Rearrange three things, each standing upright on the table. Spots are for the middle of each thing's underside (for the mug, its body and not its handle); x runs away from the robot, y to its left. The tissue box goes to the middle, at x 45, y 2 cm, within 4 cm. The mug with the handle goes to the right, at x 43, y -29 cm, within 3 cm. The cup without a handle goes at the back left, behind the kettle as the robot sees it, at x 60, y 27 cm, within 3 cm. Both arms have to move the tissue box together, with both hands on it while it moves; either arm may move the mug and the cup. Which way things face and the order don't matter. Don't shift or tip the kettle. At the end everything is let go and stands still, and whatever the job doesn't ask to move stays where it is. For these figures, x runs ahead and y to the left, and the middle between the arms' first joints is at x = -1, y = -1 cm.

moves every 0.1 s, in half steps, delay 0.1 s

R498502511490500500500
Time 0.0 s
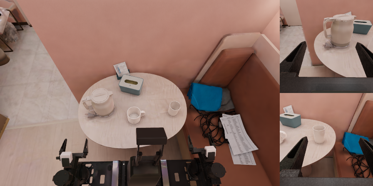C556 R583701320493499600600496507100 L424699312497500600600504503099

R497502521480498501500
R494502536469498501500
R490502545465496500500
R490508554463496500500
R488510556464494502500
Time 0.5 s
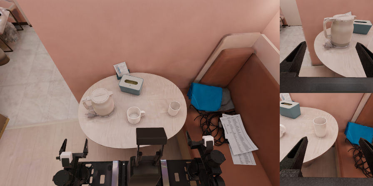C556 R581703327491522597600498510100 L424699312497500600600504503099

R487514562463494500500
R484514565463494500500
R481518568465494498500
R481520570467494497500
R486516546477494499500
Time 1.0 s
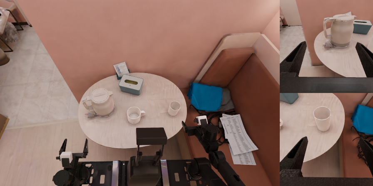C556 R578707343487551585599501514100 L424699312497500600600504503099

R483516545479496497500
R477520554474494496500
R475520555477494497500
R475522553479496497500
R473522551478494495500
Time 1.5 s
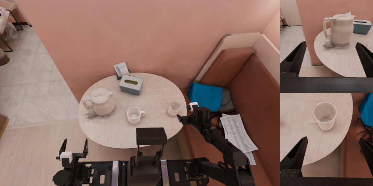C556 R573713356486569571598502518100 L424699312497500600600504503099

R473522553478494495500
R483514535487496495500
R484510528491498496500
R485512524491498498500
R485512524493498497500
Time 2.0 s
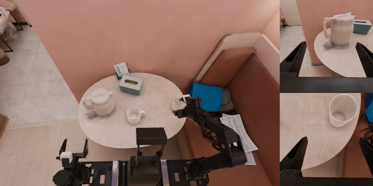C556 R569717364486578561598501520100 L424699312497500600600504503099

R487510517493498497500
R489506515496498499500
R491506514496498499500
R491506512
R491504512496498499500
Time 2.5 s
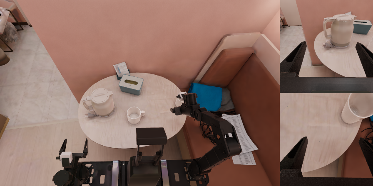C556 R567720369487581556598501521100 L424699312497500600600504503099

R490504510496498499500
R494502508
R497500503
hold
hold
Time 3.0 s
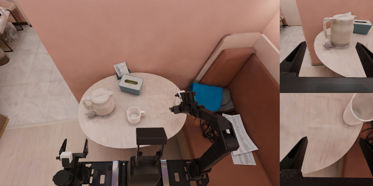C556 R566720370487583554598501522100 L424699312497500600600504503099

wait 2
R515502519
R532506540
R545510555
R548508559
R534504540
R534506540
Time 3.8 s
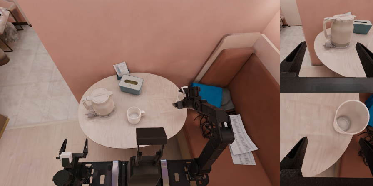C556 R574722380487583554597501522100 L424699312497500600600504503099

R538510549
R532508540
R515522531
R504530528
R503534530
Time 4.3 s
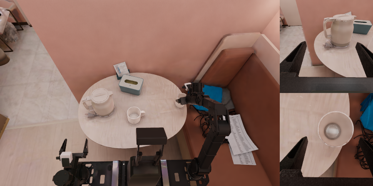C556 R580725389487583554598501522100 L424699312497500600600504503099

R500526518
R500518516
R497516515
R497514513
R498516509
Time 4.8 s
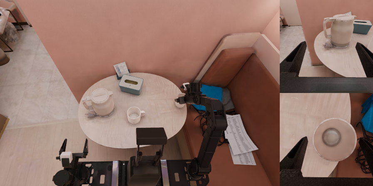C556 R580732394487583554598501522100 L424699312497500600600504503099

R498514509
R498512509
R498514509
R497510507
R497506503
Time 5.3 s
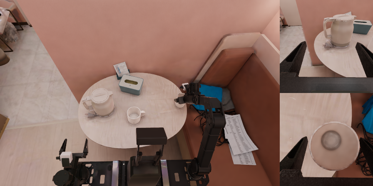C556 R580735395487583554598501522100 L424699312497500600600504503099

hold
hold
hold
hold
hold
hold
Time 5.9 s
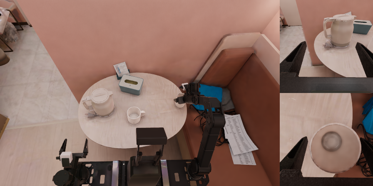C556 R580735396487583555597501522100 L424699312497500600600504503099

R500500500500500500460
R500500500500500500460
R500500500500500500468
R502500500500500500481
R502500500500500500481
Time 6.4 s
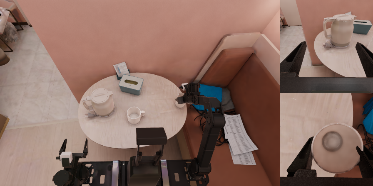C556 R579735396486583555597501523073 L424699312497500600600504503099

R502500502500500498481
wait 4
R498474498 L506498519490504500500
R495446495 L510494537480506501500
R471446480502494502490 L520500545475512497500
R451452472509490502490 L529500545477518497500
R444470461504488501490 L528500541479518499500
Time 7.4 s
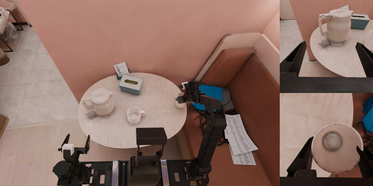C556 R577729392486584552597501524073 L427699319503512599600503497099

R445486455502488502490 L535502537481522498500
R442490454502490502490 L539502534483522496500
R440490454504488501490 L537504535485522495500
R438490454504488501490 L539504534485524497500
R440488454504488501490 L534506533485520499500
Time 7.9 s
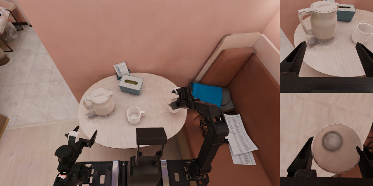C556 R562728380482584550594501533073 L437700328524528593597498476099

R441488456504486501490 L540506532485520499500
R441492456505488503490 L552508531486524501500
R438498454503488503490 L558510530486526501500
R440500454502488502490 L558510528486524501500
R463516473504492501490 L561512527487522505500
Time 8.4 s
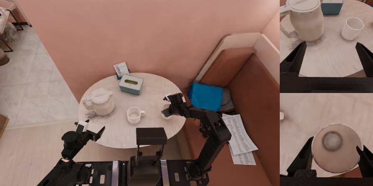C556 R549729369477585548591501541073 L447702335539538584591494460099

R481530490505496503490 L571512525490524509500
R493542495 L577514522490524509500
R495528497 L550508513493516506500
R496508499 L550508511495514505500
L562510511495516507500
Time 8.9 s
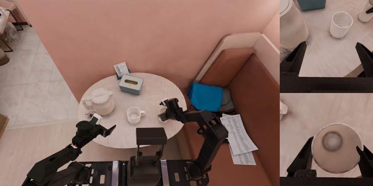C556 R546735366475583550590501544073 L462705339550547573584495446099

L576516511492520508500
L555508508495514505500
L555508508497512507500
L565514508495514507500
L577518507494518508500
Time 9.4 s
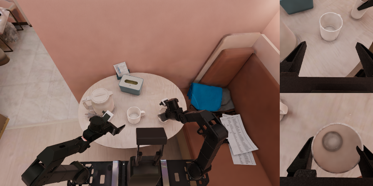C556 R546735366475583550590501544073 L476708342555553564577497436099

L553512507497512505500
L552512505499510504500
L564516504497512507500
L577518505495514507500
L554512504497510505500
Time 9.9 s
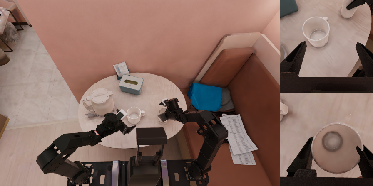C556 R545735366475583550590501544073 L491712343559558556569499428099

L554514502499510504500
L562518500497510505500
L566520501497512505500
L554516502499510504500
L543512500499506504500
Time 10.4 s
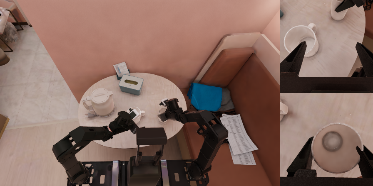C556 R545735366475583550590501544073 L506716344561562549562500422099

L536510498498506502500
L530508497
L524506499500504502500
L520506499
L518504500
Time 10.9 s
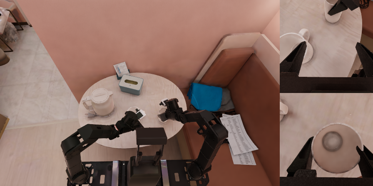C556 R545735366475583550590501544073 L512718344562563547560500420099

L516506498500502502500
L518504498
L516504500498504500500
L510504500
L504502501
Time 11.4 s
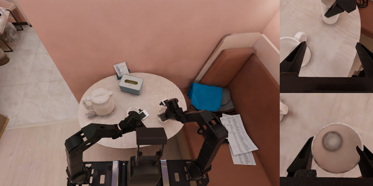C556 R545735366475583550590501544073 L516719344562564545558500419099

hold
hold
R500500500500498500529
R500500500500498500529
R500500500500500500521
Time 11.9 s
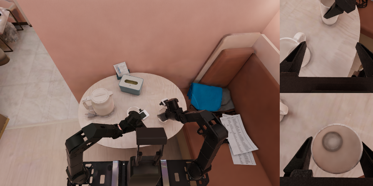C556 R545735367475583550590501544096 L516719344563564545558500419099

hold
hold
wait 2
R507476486 L512500508
R515452474 L524500517
R522434472502504500500 L534500525
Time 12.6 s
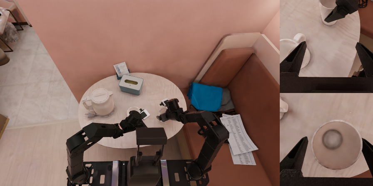C556 R546733364476584549590501544099 L518719345562564545558500419099

R529432475502506502500 L539498528
R532440476500508500500 L539498526
R543444480500512500500 L539498526
R552448484502516500500 L539498528
R556450485502518502500 L539498528
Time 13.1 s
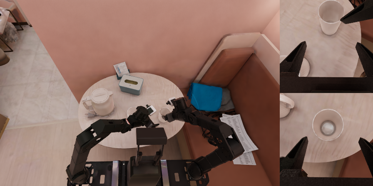C556 R555718357479584550593501538099 L528719352562564545558500418099

R556452485502520500500 L539498528
R554454486500520500500 L539498528
R549458489500516500500 L534500525
R536468494502512500500 L525498519
R527474494502510502500 L520498514
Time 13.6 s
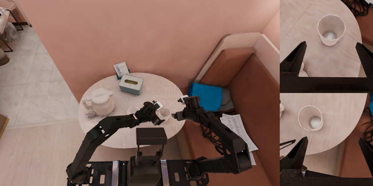C556 R567709355486584553597500525099 L535719357562564545558500418099

R525480492500508500500 L517498511
R523480493500506500500 L515498511
R517484494500506500500 L512500508
R516486496 L510498506
R514488497500504500500 L508498506
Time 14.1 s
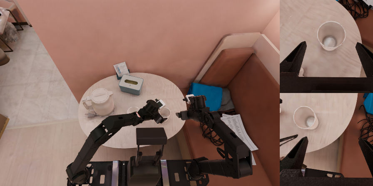C556 R572704353489584554598501519099 L539719360563564545558500418099

R514488497 L508498506
R513488495502504500500 L508500506
R513488495 L507500505
R508492498 L505500503
R504496499
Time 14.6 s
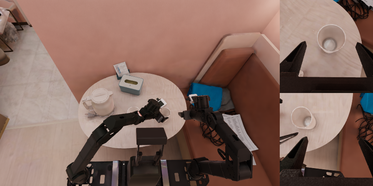C556 R575702352491583555599500516099 L541719361563564545558500418099

hold
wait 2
L509520504
L517538511
L522550514
L519544512
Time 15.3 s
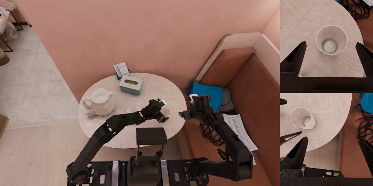C556 R575702352491583555599500516099 L543725363562565544558500418099

L517530511
L512518508
L512516506
L512514506
L510514506
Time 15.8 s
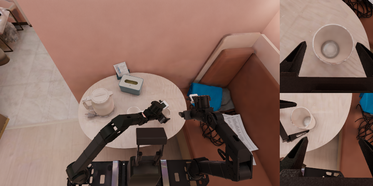C556 R575702352491583555599500516099 L546731365562564544558500418099

L509512504
L507510505
L507510505
L507510505
L505506503
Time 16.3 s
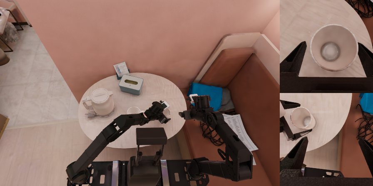C556 R575702352491583555599500516099 L548734366562565544558500418099

hold
L502496500
L502496500
hold
hold
hold
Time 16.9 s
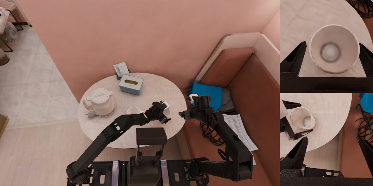C556 R575702352491583555599500516099 L548735366562564545558500418099

L500500500500500500460
L500500500500500500460
L500500500500500500467
L500500500500498500482
L500500500500498500482
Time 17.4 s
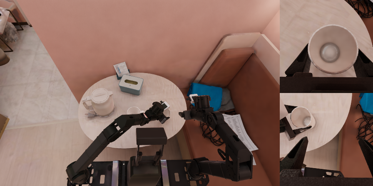C556 R575702352491583555599500516099 L548735366562564544558500418071

L498500500500500500482
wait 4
R486504501500498500500 L495470507502498500490
R474506502500496500500 L490442510
R480506501 L494446510
R478510501498494500500 L482440531505492495490
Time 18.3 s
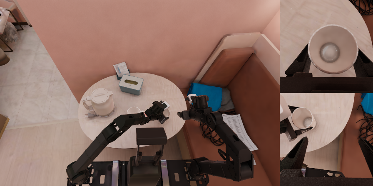C556 R572701352489583555598501518099 L547732365560567544558501419071

R471512500498494500500 L465444545503488495490
R466514502500492498500 L453442554503486495490
R476510501500494498500 L467448542505490495490
R473512500498494500500 L468452538505490495490
R466512502500492500500 L460456542503488495490
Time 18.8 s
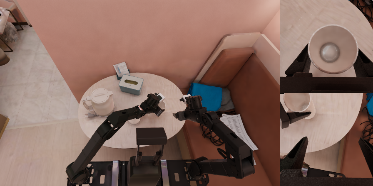C556 R566703352486583554597501523099 L538724374557565549565501424071

R459514501500490498500 L452452550503486495490
R471512500500494498500 L463456543503488495490
R471512500500494500500 L464456539505490495490
R466512502500492500500 L456456541503488497490
R459516501498490498500 L447452547503486497490
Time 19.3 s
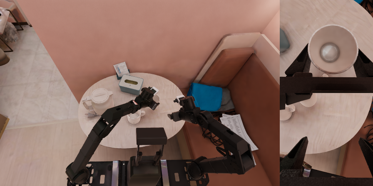C556 R557705352482583553595501531099 L528718383552566555572501431071

R471512500498494498500 L460458540505490495490
R469510501500494500500 L459458536505490495490
R464508502502492500500 L451460538503490497490
R457512501500490500500 L442456544503488497490
R472512502 L455460537505488495490
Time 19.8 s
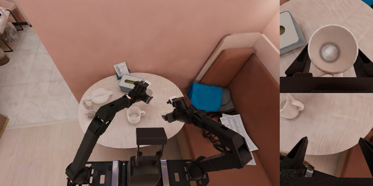C556 R549708352478583551593501537099 L515712393546565560579501438071

R472510502500494500500 L458460532505490495490
R464510502502494500500 L452462533503490497490
R457512501502492500500 L439460540503488497490
R470510503500494500500 L450464534505490497490
R470508503500494500500 L453466529505492497490
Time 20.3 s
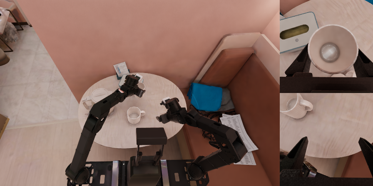C556 R542710352476583550591501542099 L504708400541565564584501445071

R464508502500492500500 L447466530505492497490
R457512501500490500500 L435464537505488497490
R470508503500494500500 L448466532505490497490
R470508503502494500500 L451470529505492497490
R464508502502492500500 L447472530505492497490
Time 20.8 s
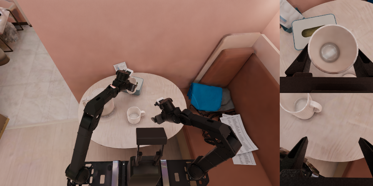C556 R534712353473583548588501548099 L491705407537564567588500452071

R457512501500490500500 L434472535506490499490
R469510501 L447472530506492499490
R469508501500494500500 L451478528507494496490
R461510501500492500500 L445484531507494496490
R455512502502492500500 L430488534506492499490
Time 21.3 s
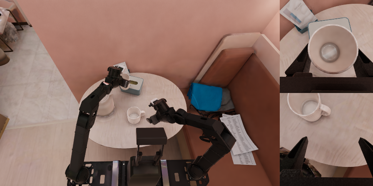C556 R526714353469583546585501553099 L479703413534562571590500457071

R469510501502494500500 L445486529506492499490
R469508501500494500500 L451494528506496499490
R464510502500492500500 L447498530505498497490
R455512502500490500500 L432504536505496497490
R469512499500492498500 L443502527504496499490
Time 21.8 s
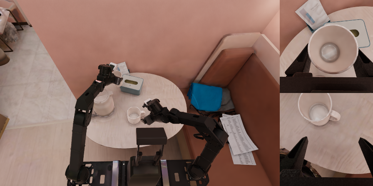C556 R518716353467583545581501558099 L466704420532560573592500460071

R467508499500492500500 L452508523504502501490
R463510500500492500500 L452514525504506499490
R455512500500490500500 L441524530502506500490
R467510499500492500500 L446516525
R467508499500492500500 L455516520502506500490
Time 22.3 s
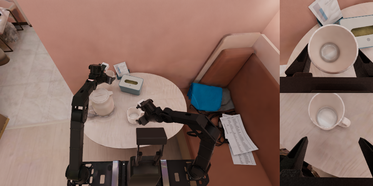C556 R509719353464584542577501564099 L450712426533561572591500459071

R463510500500492500500 L460522521502514500490
R454510498500490502500 L450536526500514500490
R469512497500492500500 L453526521500506502490
R469510499500492500500 L459530518500508502490
R467510499500492500500 L467526518502516502490
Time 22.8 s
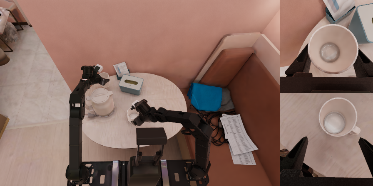C556 R502721354461583540572501569099 L442721430540563567586500448071

R465510498500492500500 L466534520500516502490
R471510498500494500500 L461532517498510502490
R481506498 L476510512
R485504499 L490500510504504499490
R485504497500496500500 L494502510504506499490
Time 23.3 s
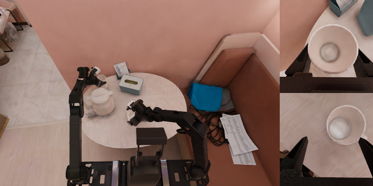C556 R496722354459583538570501572099 L436730432546565561581499441071

R485506497 L492510508
R487506497 L489512505502504500490
R489506498500496500500 L491504504
R489504498 L493500506
R491504498 L494498508504502501490
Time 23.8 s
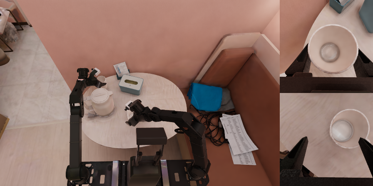C556 R494722354458583537568501573099 L435734433547565560579499438071

R489504498 L493502506
R491506498 L493504504500502500490
R495506497 L492502502
R498504498 L492498502
R498502498 L494498501
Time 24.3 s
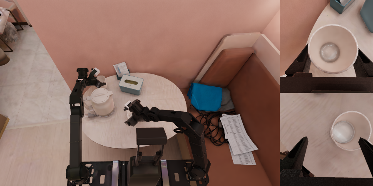C556 R493723354458583537567501574099 L434734434548564559578500437071

R498502498 L496498501
R498504498 L496498501
R498504498 L496498501
L496498501
hold
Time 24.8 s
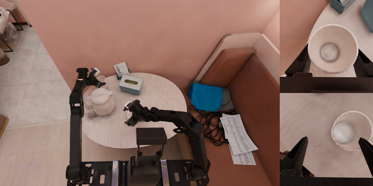C556 R492723354458583537567501574099 L434734434548564559578500437071

hold
hold
hold
R500500500500498500460 L500500500502500500529
R500500500500498500460 L500500500502500500529
R500500500500500500461 L500502498498500500521
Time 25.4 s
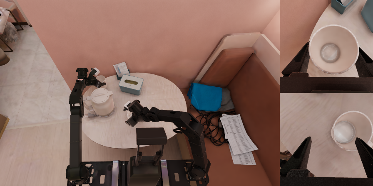C556 R492723354458583537567501574076 L433735434548564560578501437087

R500500500500500500480 L502500498498500500505
R500500500500500500492
hold
L502504500
hold
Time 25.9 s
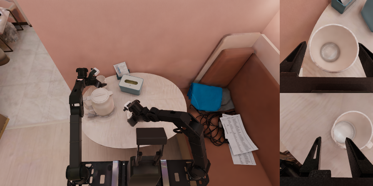C556 R492723354458583537567501574047 L433734434548564560578500437099

R495514507 L491476490
R489530513 L483454477
R487540513 L478438474
R489538513 L477440479
R492530512 L483456481
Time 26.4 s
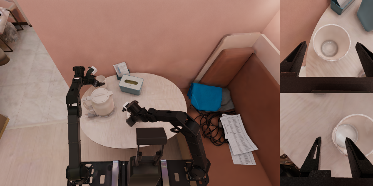C556 R490728355458583537567501574047 L431726430548564560578501437099

R494520508 L489476486
R495516507 L490480490
R495514505 L490480490
R497514505 L490480492
R497512505 L490476494
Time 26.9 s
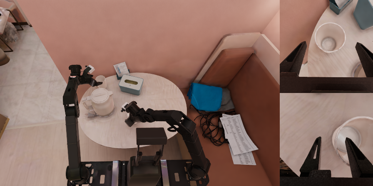C556 R488733357458583537567501574047 L428720427548565559578500437099

R499510504 L493478495
R499510504 L493482495
R497510505 L492482494
R497508505 L493484495
R498506502 L495488497
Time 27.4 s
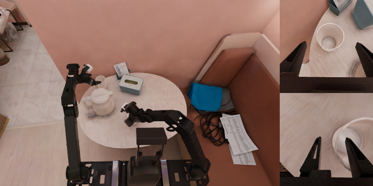C556 R487735358458583537567501574047 L427717426548564560578500437099

L498496498
hold
L498496500
hold
hold
hold
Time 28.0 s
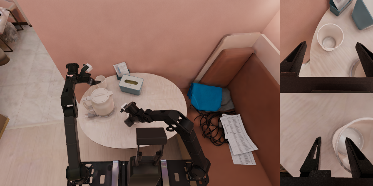C556 R487736358458583537567501574047 L427716425548564560578500437099

hold
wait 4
R500500502500500500460
R500500500500500500460
R502500500500500498469
R500500498500500498489
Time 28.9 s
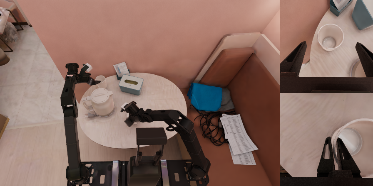C556 R487735358458583537567501574011 L427716426548564560578500437099

R502502498500500498492
R502502500500500500492
R502502500500500500493
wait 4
R505474503 L513498503497496497500
R510446506500502500493 L526496504494492493500
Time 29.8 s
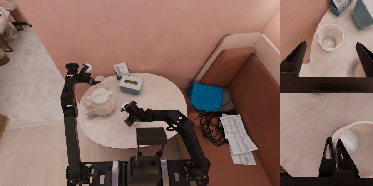C556 R487735358458583537567500574009 L427716426548564560578500438099

R533448517500510500493 L536496506494488493500
R548448538506518507493 L545498508494488493500
R562456547508522506493 L546498506492490494500
R565470545507520505493 L544498506492490492500
R563476541505520505493 L544496506494488491500
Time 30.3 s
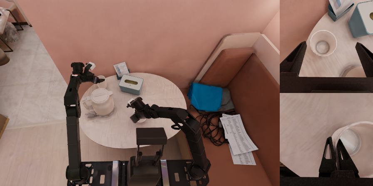C556 R501730363465585539575501566009 L435714427546564561585489448099

R565478541505520505493 L546498506494486493500
R537478528507512505493 L531502501495494497500
R538476530507512505493 L533498501497494495500
R547476535506516507493 L538498504496488491500
R565476545507522505493 L546500502494488491500
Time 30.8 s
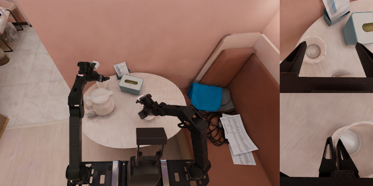C556 R514730369470586542583501556009 L442714429543564563589481459099

R540478534507514505493 L539502499497494497500
R538478530507512505493 L535502500497494497500
R549478534507516505493 L539502499494488491500
R565478545507520505493 L545502500494486491500
R542478533507514505493 L536502496497494495500
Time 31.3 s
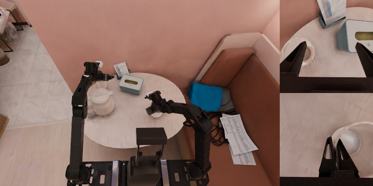C556 R526730374476585546589501546009 L450714430541565564591474468099

R538478530507514505493 L534504496499494494500
R549478534507516503493 L534504498496488493500
R565478545507520503493 L543506499494486491500
R544478533509514502493 L536504496497494495500
R540478530507512503493 L532506497497494495500
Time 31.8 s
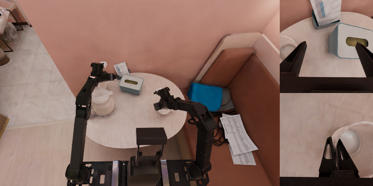C556 R539730381482585549594500533009 L458715429539564566592468477099

R549478534507514505493 L533508499494488491500
R570478546509520502493 L539508499496488491500
R545478535509514502493 L534506496499494494500
R538480532509512502493 L530510495497494495500
R543484535509512502493 L528510498494490493500
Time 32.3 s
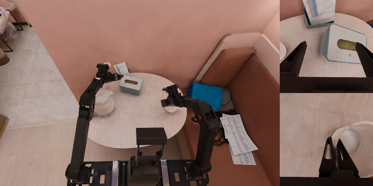C556 R551730386488585550598501522009 L465716429538563568591461486099

R554488539508516500493 L531506499496490493500
R545486537508514500493 L532504497499494494500
R522482526509506502493 L520506498
R509490521509504502493 L514508497497496497500
R504500518508502500493 L512508499497494497500
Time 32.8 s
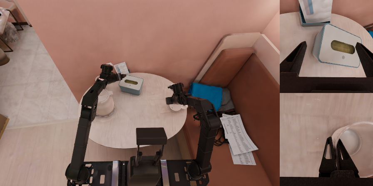C556 R560731391492585552599501513009 L469716429537562569589456492099

R505506513 L516508498
R507504511 L516508496498498498500
R505498513506502501493 L514508497497496497500
R505498513506502501493 L512506499
R505504511 L512504499500498498500
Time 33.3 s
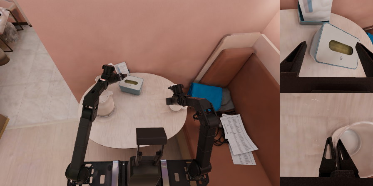C556 R561735392493584553599501513009 L471717429536563569589454496099

R507506511 L512506497
R506506507 L510504498
R505506505 L508506498
R505506503 L506504499
R505506503 L506504499
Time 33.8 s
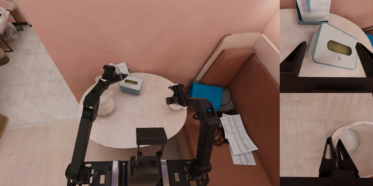C556 R562734393493583556599500512009 L473717429536562570588453497099

R502506502 L506506499
R504506501 L506506499
R502506502 L503504497
R502506500
R502506500
R502506500
R502506500
R502506500498502500538
R502506500498502500538
R500498500500500500528
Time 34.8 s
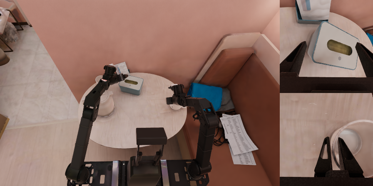C556 R562736394493583555599500512028 L473718429536563569588453497099

R498488500502500502508
R498486502
R498492500
hold
R499470486
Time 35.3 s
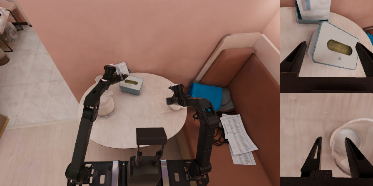C556 R562736393493583555599500511045 L473718429536563569588453497099

R499442469500498500500
R485428481507486496500
R470436496514472491500
R458464512513466487500
R455486520511466487500
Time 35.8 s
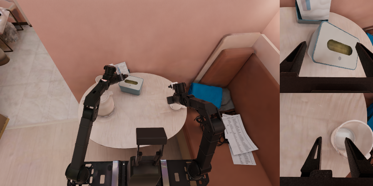C556 R560723390490581558597495523045 L473718429536563569588453497099

R453498529513466487500
R454500531516468488500
R450500532516468488500
R450498534515466486500
R452498533515466486500
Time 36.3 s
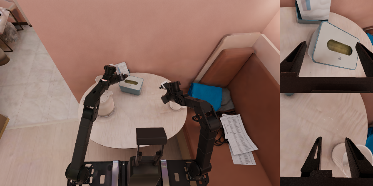C556 R549722397482575563584478549045 L473718429536563569588453497099

R452498533516468488500
R452498531518468488500
R450500532518468488500
R450500532518468488500
R450498534520468487500
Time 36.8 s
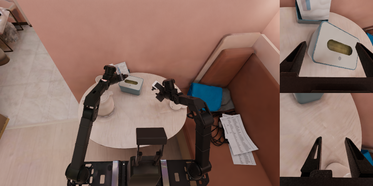C556 R538722405472569567563461567045 L473718429536563569588453497099

R452498533520468487500
R452498531520470489500
R469498519511482495500
R473498516509484496500
R472498521512482491500
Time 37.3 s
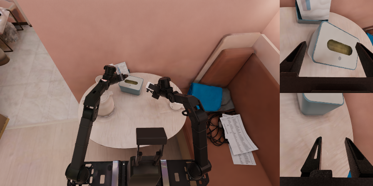C556 R528722411462563568542446573045 L473718429536563569588453497099

R470498521513484493500
R476502514509488496500
R482500510507490496500
R484498510507490496500
R482498510507490496500
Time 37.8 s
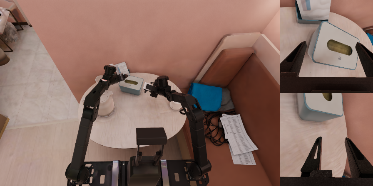C556 R523722415457559568530438572045 L473718429536563569588453497099

R482500510507490496500
R481498508507490496500
R483498508508492498500
R487498507504494499500
R493500504
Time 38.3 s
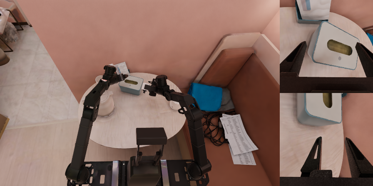C556 R520721417454557568523433571045 L473718429536563569588453497099

hold
hold
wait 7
R491520506 L504512507
R482538512 L507522515
R477558517500502500500 L513534522
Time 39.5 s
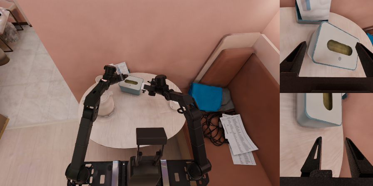C556 R518724418453557568522433571045 L474719430536563569588453497099

R480558519 L513538522
R489538513 L509526514
R492528512 L507518511
R493524514 L505516513
R492522512 L507514513
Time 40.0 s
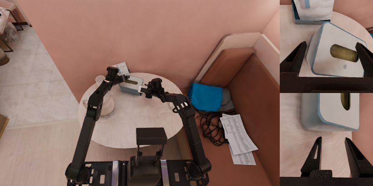C556 R514735421453556568522433571045 L476725434536562570588453497099

R495522507 L504514507
R492510508 L511508502
R486498509 L516500498
R483494508 L520496496
R485496505 L518498496
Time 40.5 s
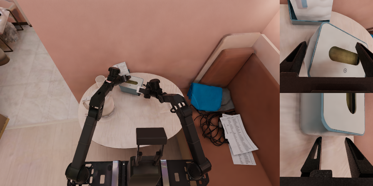C556 R511737423453556568522433571045 L479727434536563569588453497099

R489500505 L514498497
R487500505 L514498497
R486498503 L514498497
R488498501 L514498497
R489498498 L514498497
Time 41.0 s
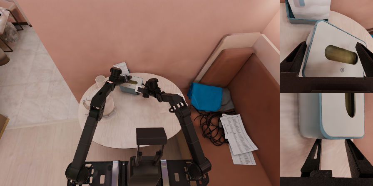C556 R510738424455557569523433570045 L479727434534563570589454498099

R491498496 L514498497
R491498496 L513498495
R489498496 L513498495
R491496498 L513500495
R491498498 L513500495
R491498496 L511500495
R491498498 L511500495
R491498498 L511502495
R493498497 L511502495
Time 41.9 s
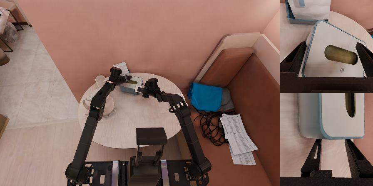C556 R510738424455557569523433570045 L479727435534563570589454498100

R495470495500494500500 L512480489498498498500
R497444495500490500500 L513458485498494498500
R505438493502476502500 L515454468500480498500
R511432495507464505500 L519444459506470499500
R517450492505462505500 L528450444508468498500
R514466489503462503500 L528466440506468499500
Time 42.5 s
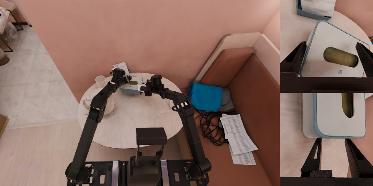C556 R512731421444559558509434575045 L479723428519565574587455517100

R506478482503460503500 L525482437504468499500
R504480481503460503500 L523484437503468497500
R501482477503462503500 L523482437503468497500
R497480476503462503500 L523482437504468499500
R492484473503460503500 L521484438506468499500
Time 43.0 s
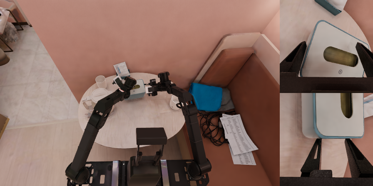C556 R515730417427558536484434574045 L482722412493565576577456545100

R489486470501460504500 L519486438505468497500
R487498468499466504500 L516496445505472497500
R485504471499472504500 L513500458505476497500
R484506473499476504500 L509502469505480497500
R487500478498484502500 L506496488505488497500
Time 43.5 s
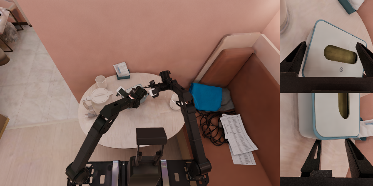C556 R514732411420558515465433566045 L485724396472565571563457564100

R489502486498492502500 L505498503507496496500
R489504488499494504500 L501498512509496496500
R489510488499494504500 L501502512507496496500
R491514486498494502500 L501502512507496494500
R491514486 L501502512507496494500
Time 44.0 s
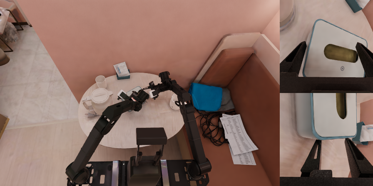C556 R513734410419557512462432563045 L485727393469565570562458566100

R493516485496496501500 L503502512507496494500
R492520483494496501500 L503504512507496494500
R492524483494496499500 L502508510505498495500
R494520483492496500500 L503508512505498495500
R494516483492496500500 L503504512
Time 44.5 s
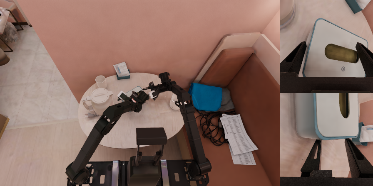C556 R512735410418556513462430561045 L485728393469563571560456566100

R494514483494496499500 L503502512
R494512483494496499500 L501502512
R494512483492496500500 L501500512
R494510483492498500500 L503502512
R494512483492498500500 L501500512
R494510483494498499500 L501500512
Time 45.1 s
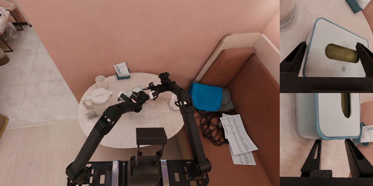C556 R512736410418556512462430561045 L485728393469563571560455566100

R511508493492496500500 L488498503
R528504506492496500500 L474494492
R531484509 L475476491
R534462513 L474458494
R544436504 L480436501
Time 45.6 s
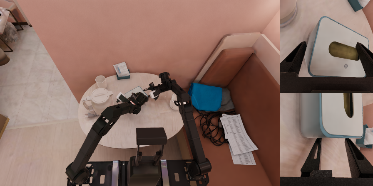C556 R514735409417556506460434563045 L485726390472564571560454565100

R557424497504504499500 L484422504502496502500
R562428492502506498500 L487422505504496501500
R559438491500506498500 L487426507504494501500
R542468497 L485456507503494503500
R528490504 L484478512505494503500
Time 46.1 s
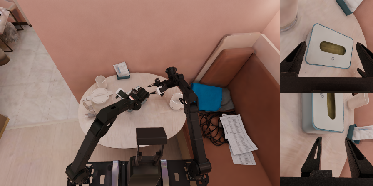C556 R522719406417555508461432562045 L486711388473564572560452564100

R519504504 L478494511503494503500
R517506504 L478498511501494504500
R517504504 L478498511501494504500
R518502506 L478498511501494504500
R513502505 L481498508
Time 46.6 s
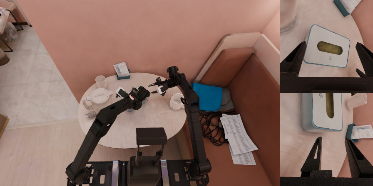C556 R523719406417555508461432562045 L486711388472564572560453565100

R509500504 L487498507
L495498503
hold
hold
hold
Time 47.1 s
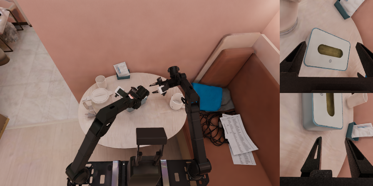C556 R524719407417555508461433563045 L484710389470563572559453566100

hold
hold
hold
hold
hold
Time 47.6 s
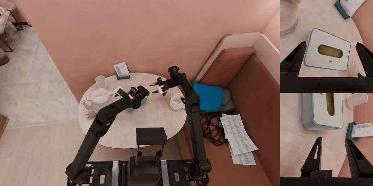C556 R524719407417556508461433563045 L484710389470563572559453566100

hold
hold
hold
hold
hold
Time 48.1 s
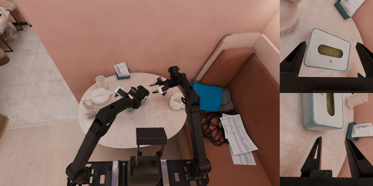C556 R524719407417556508461433563045 L484710389470563572559453566100

done
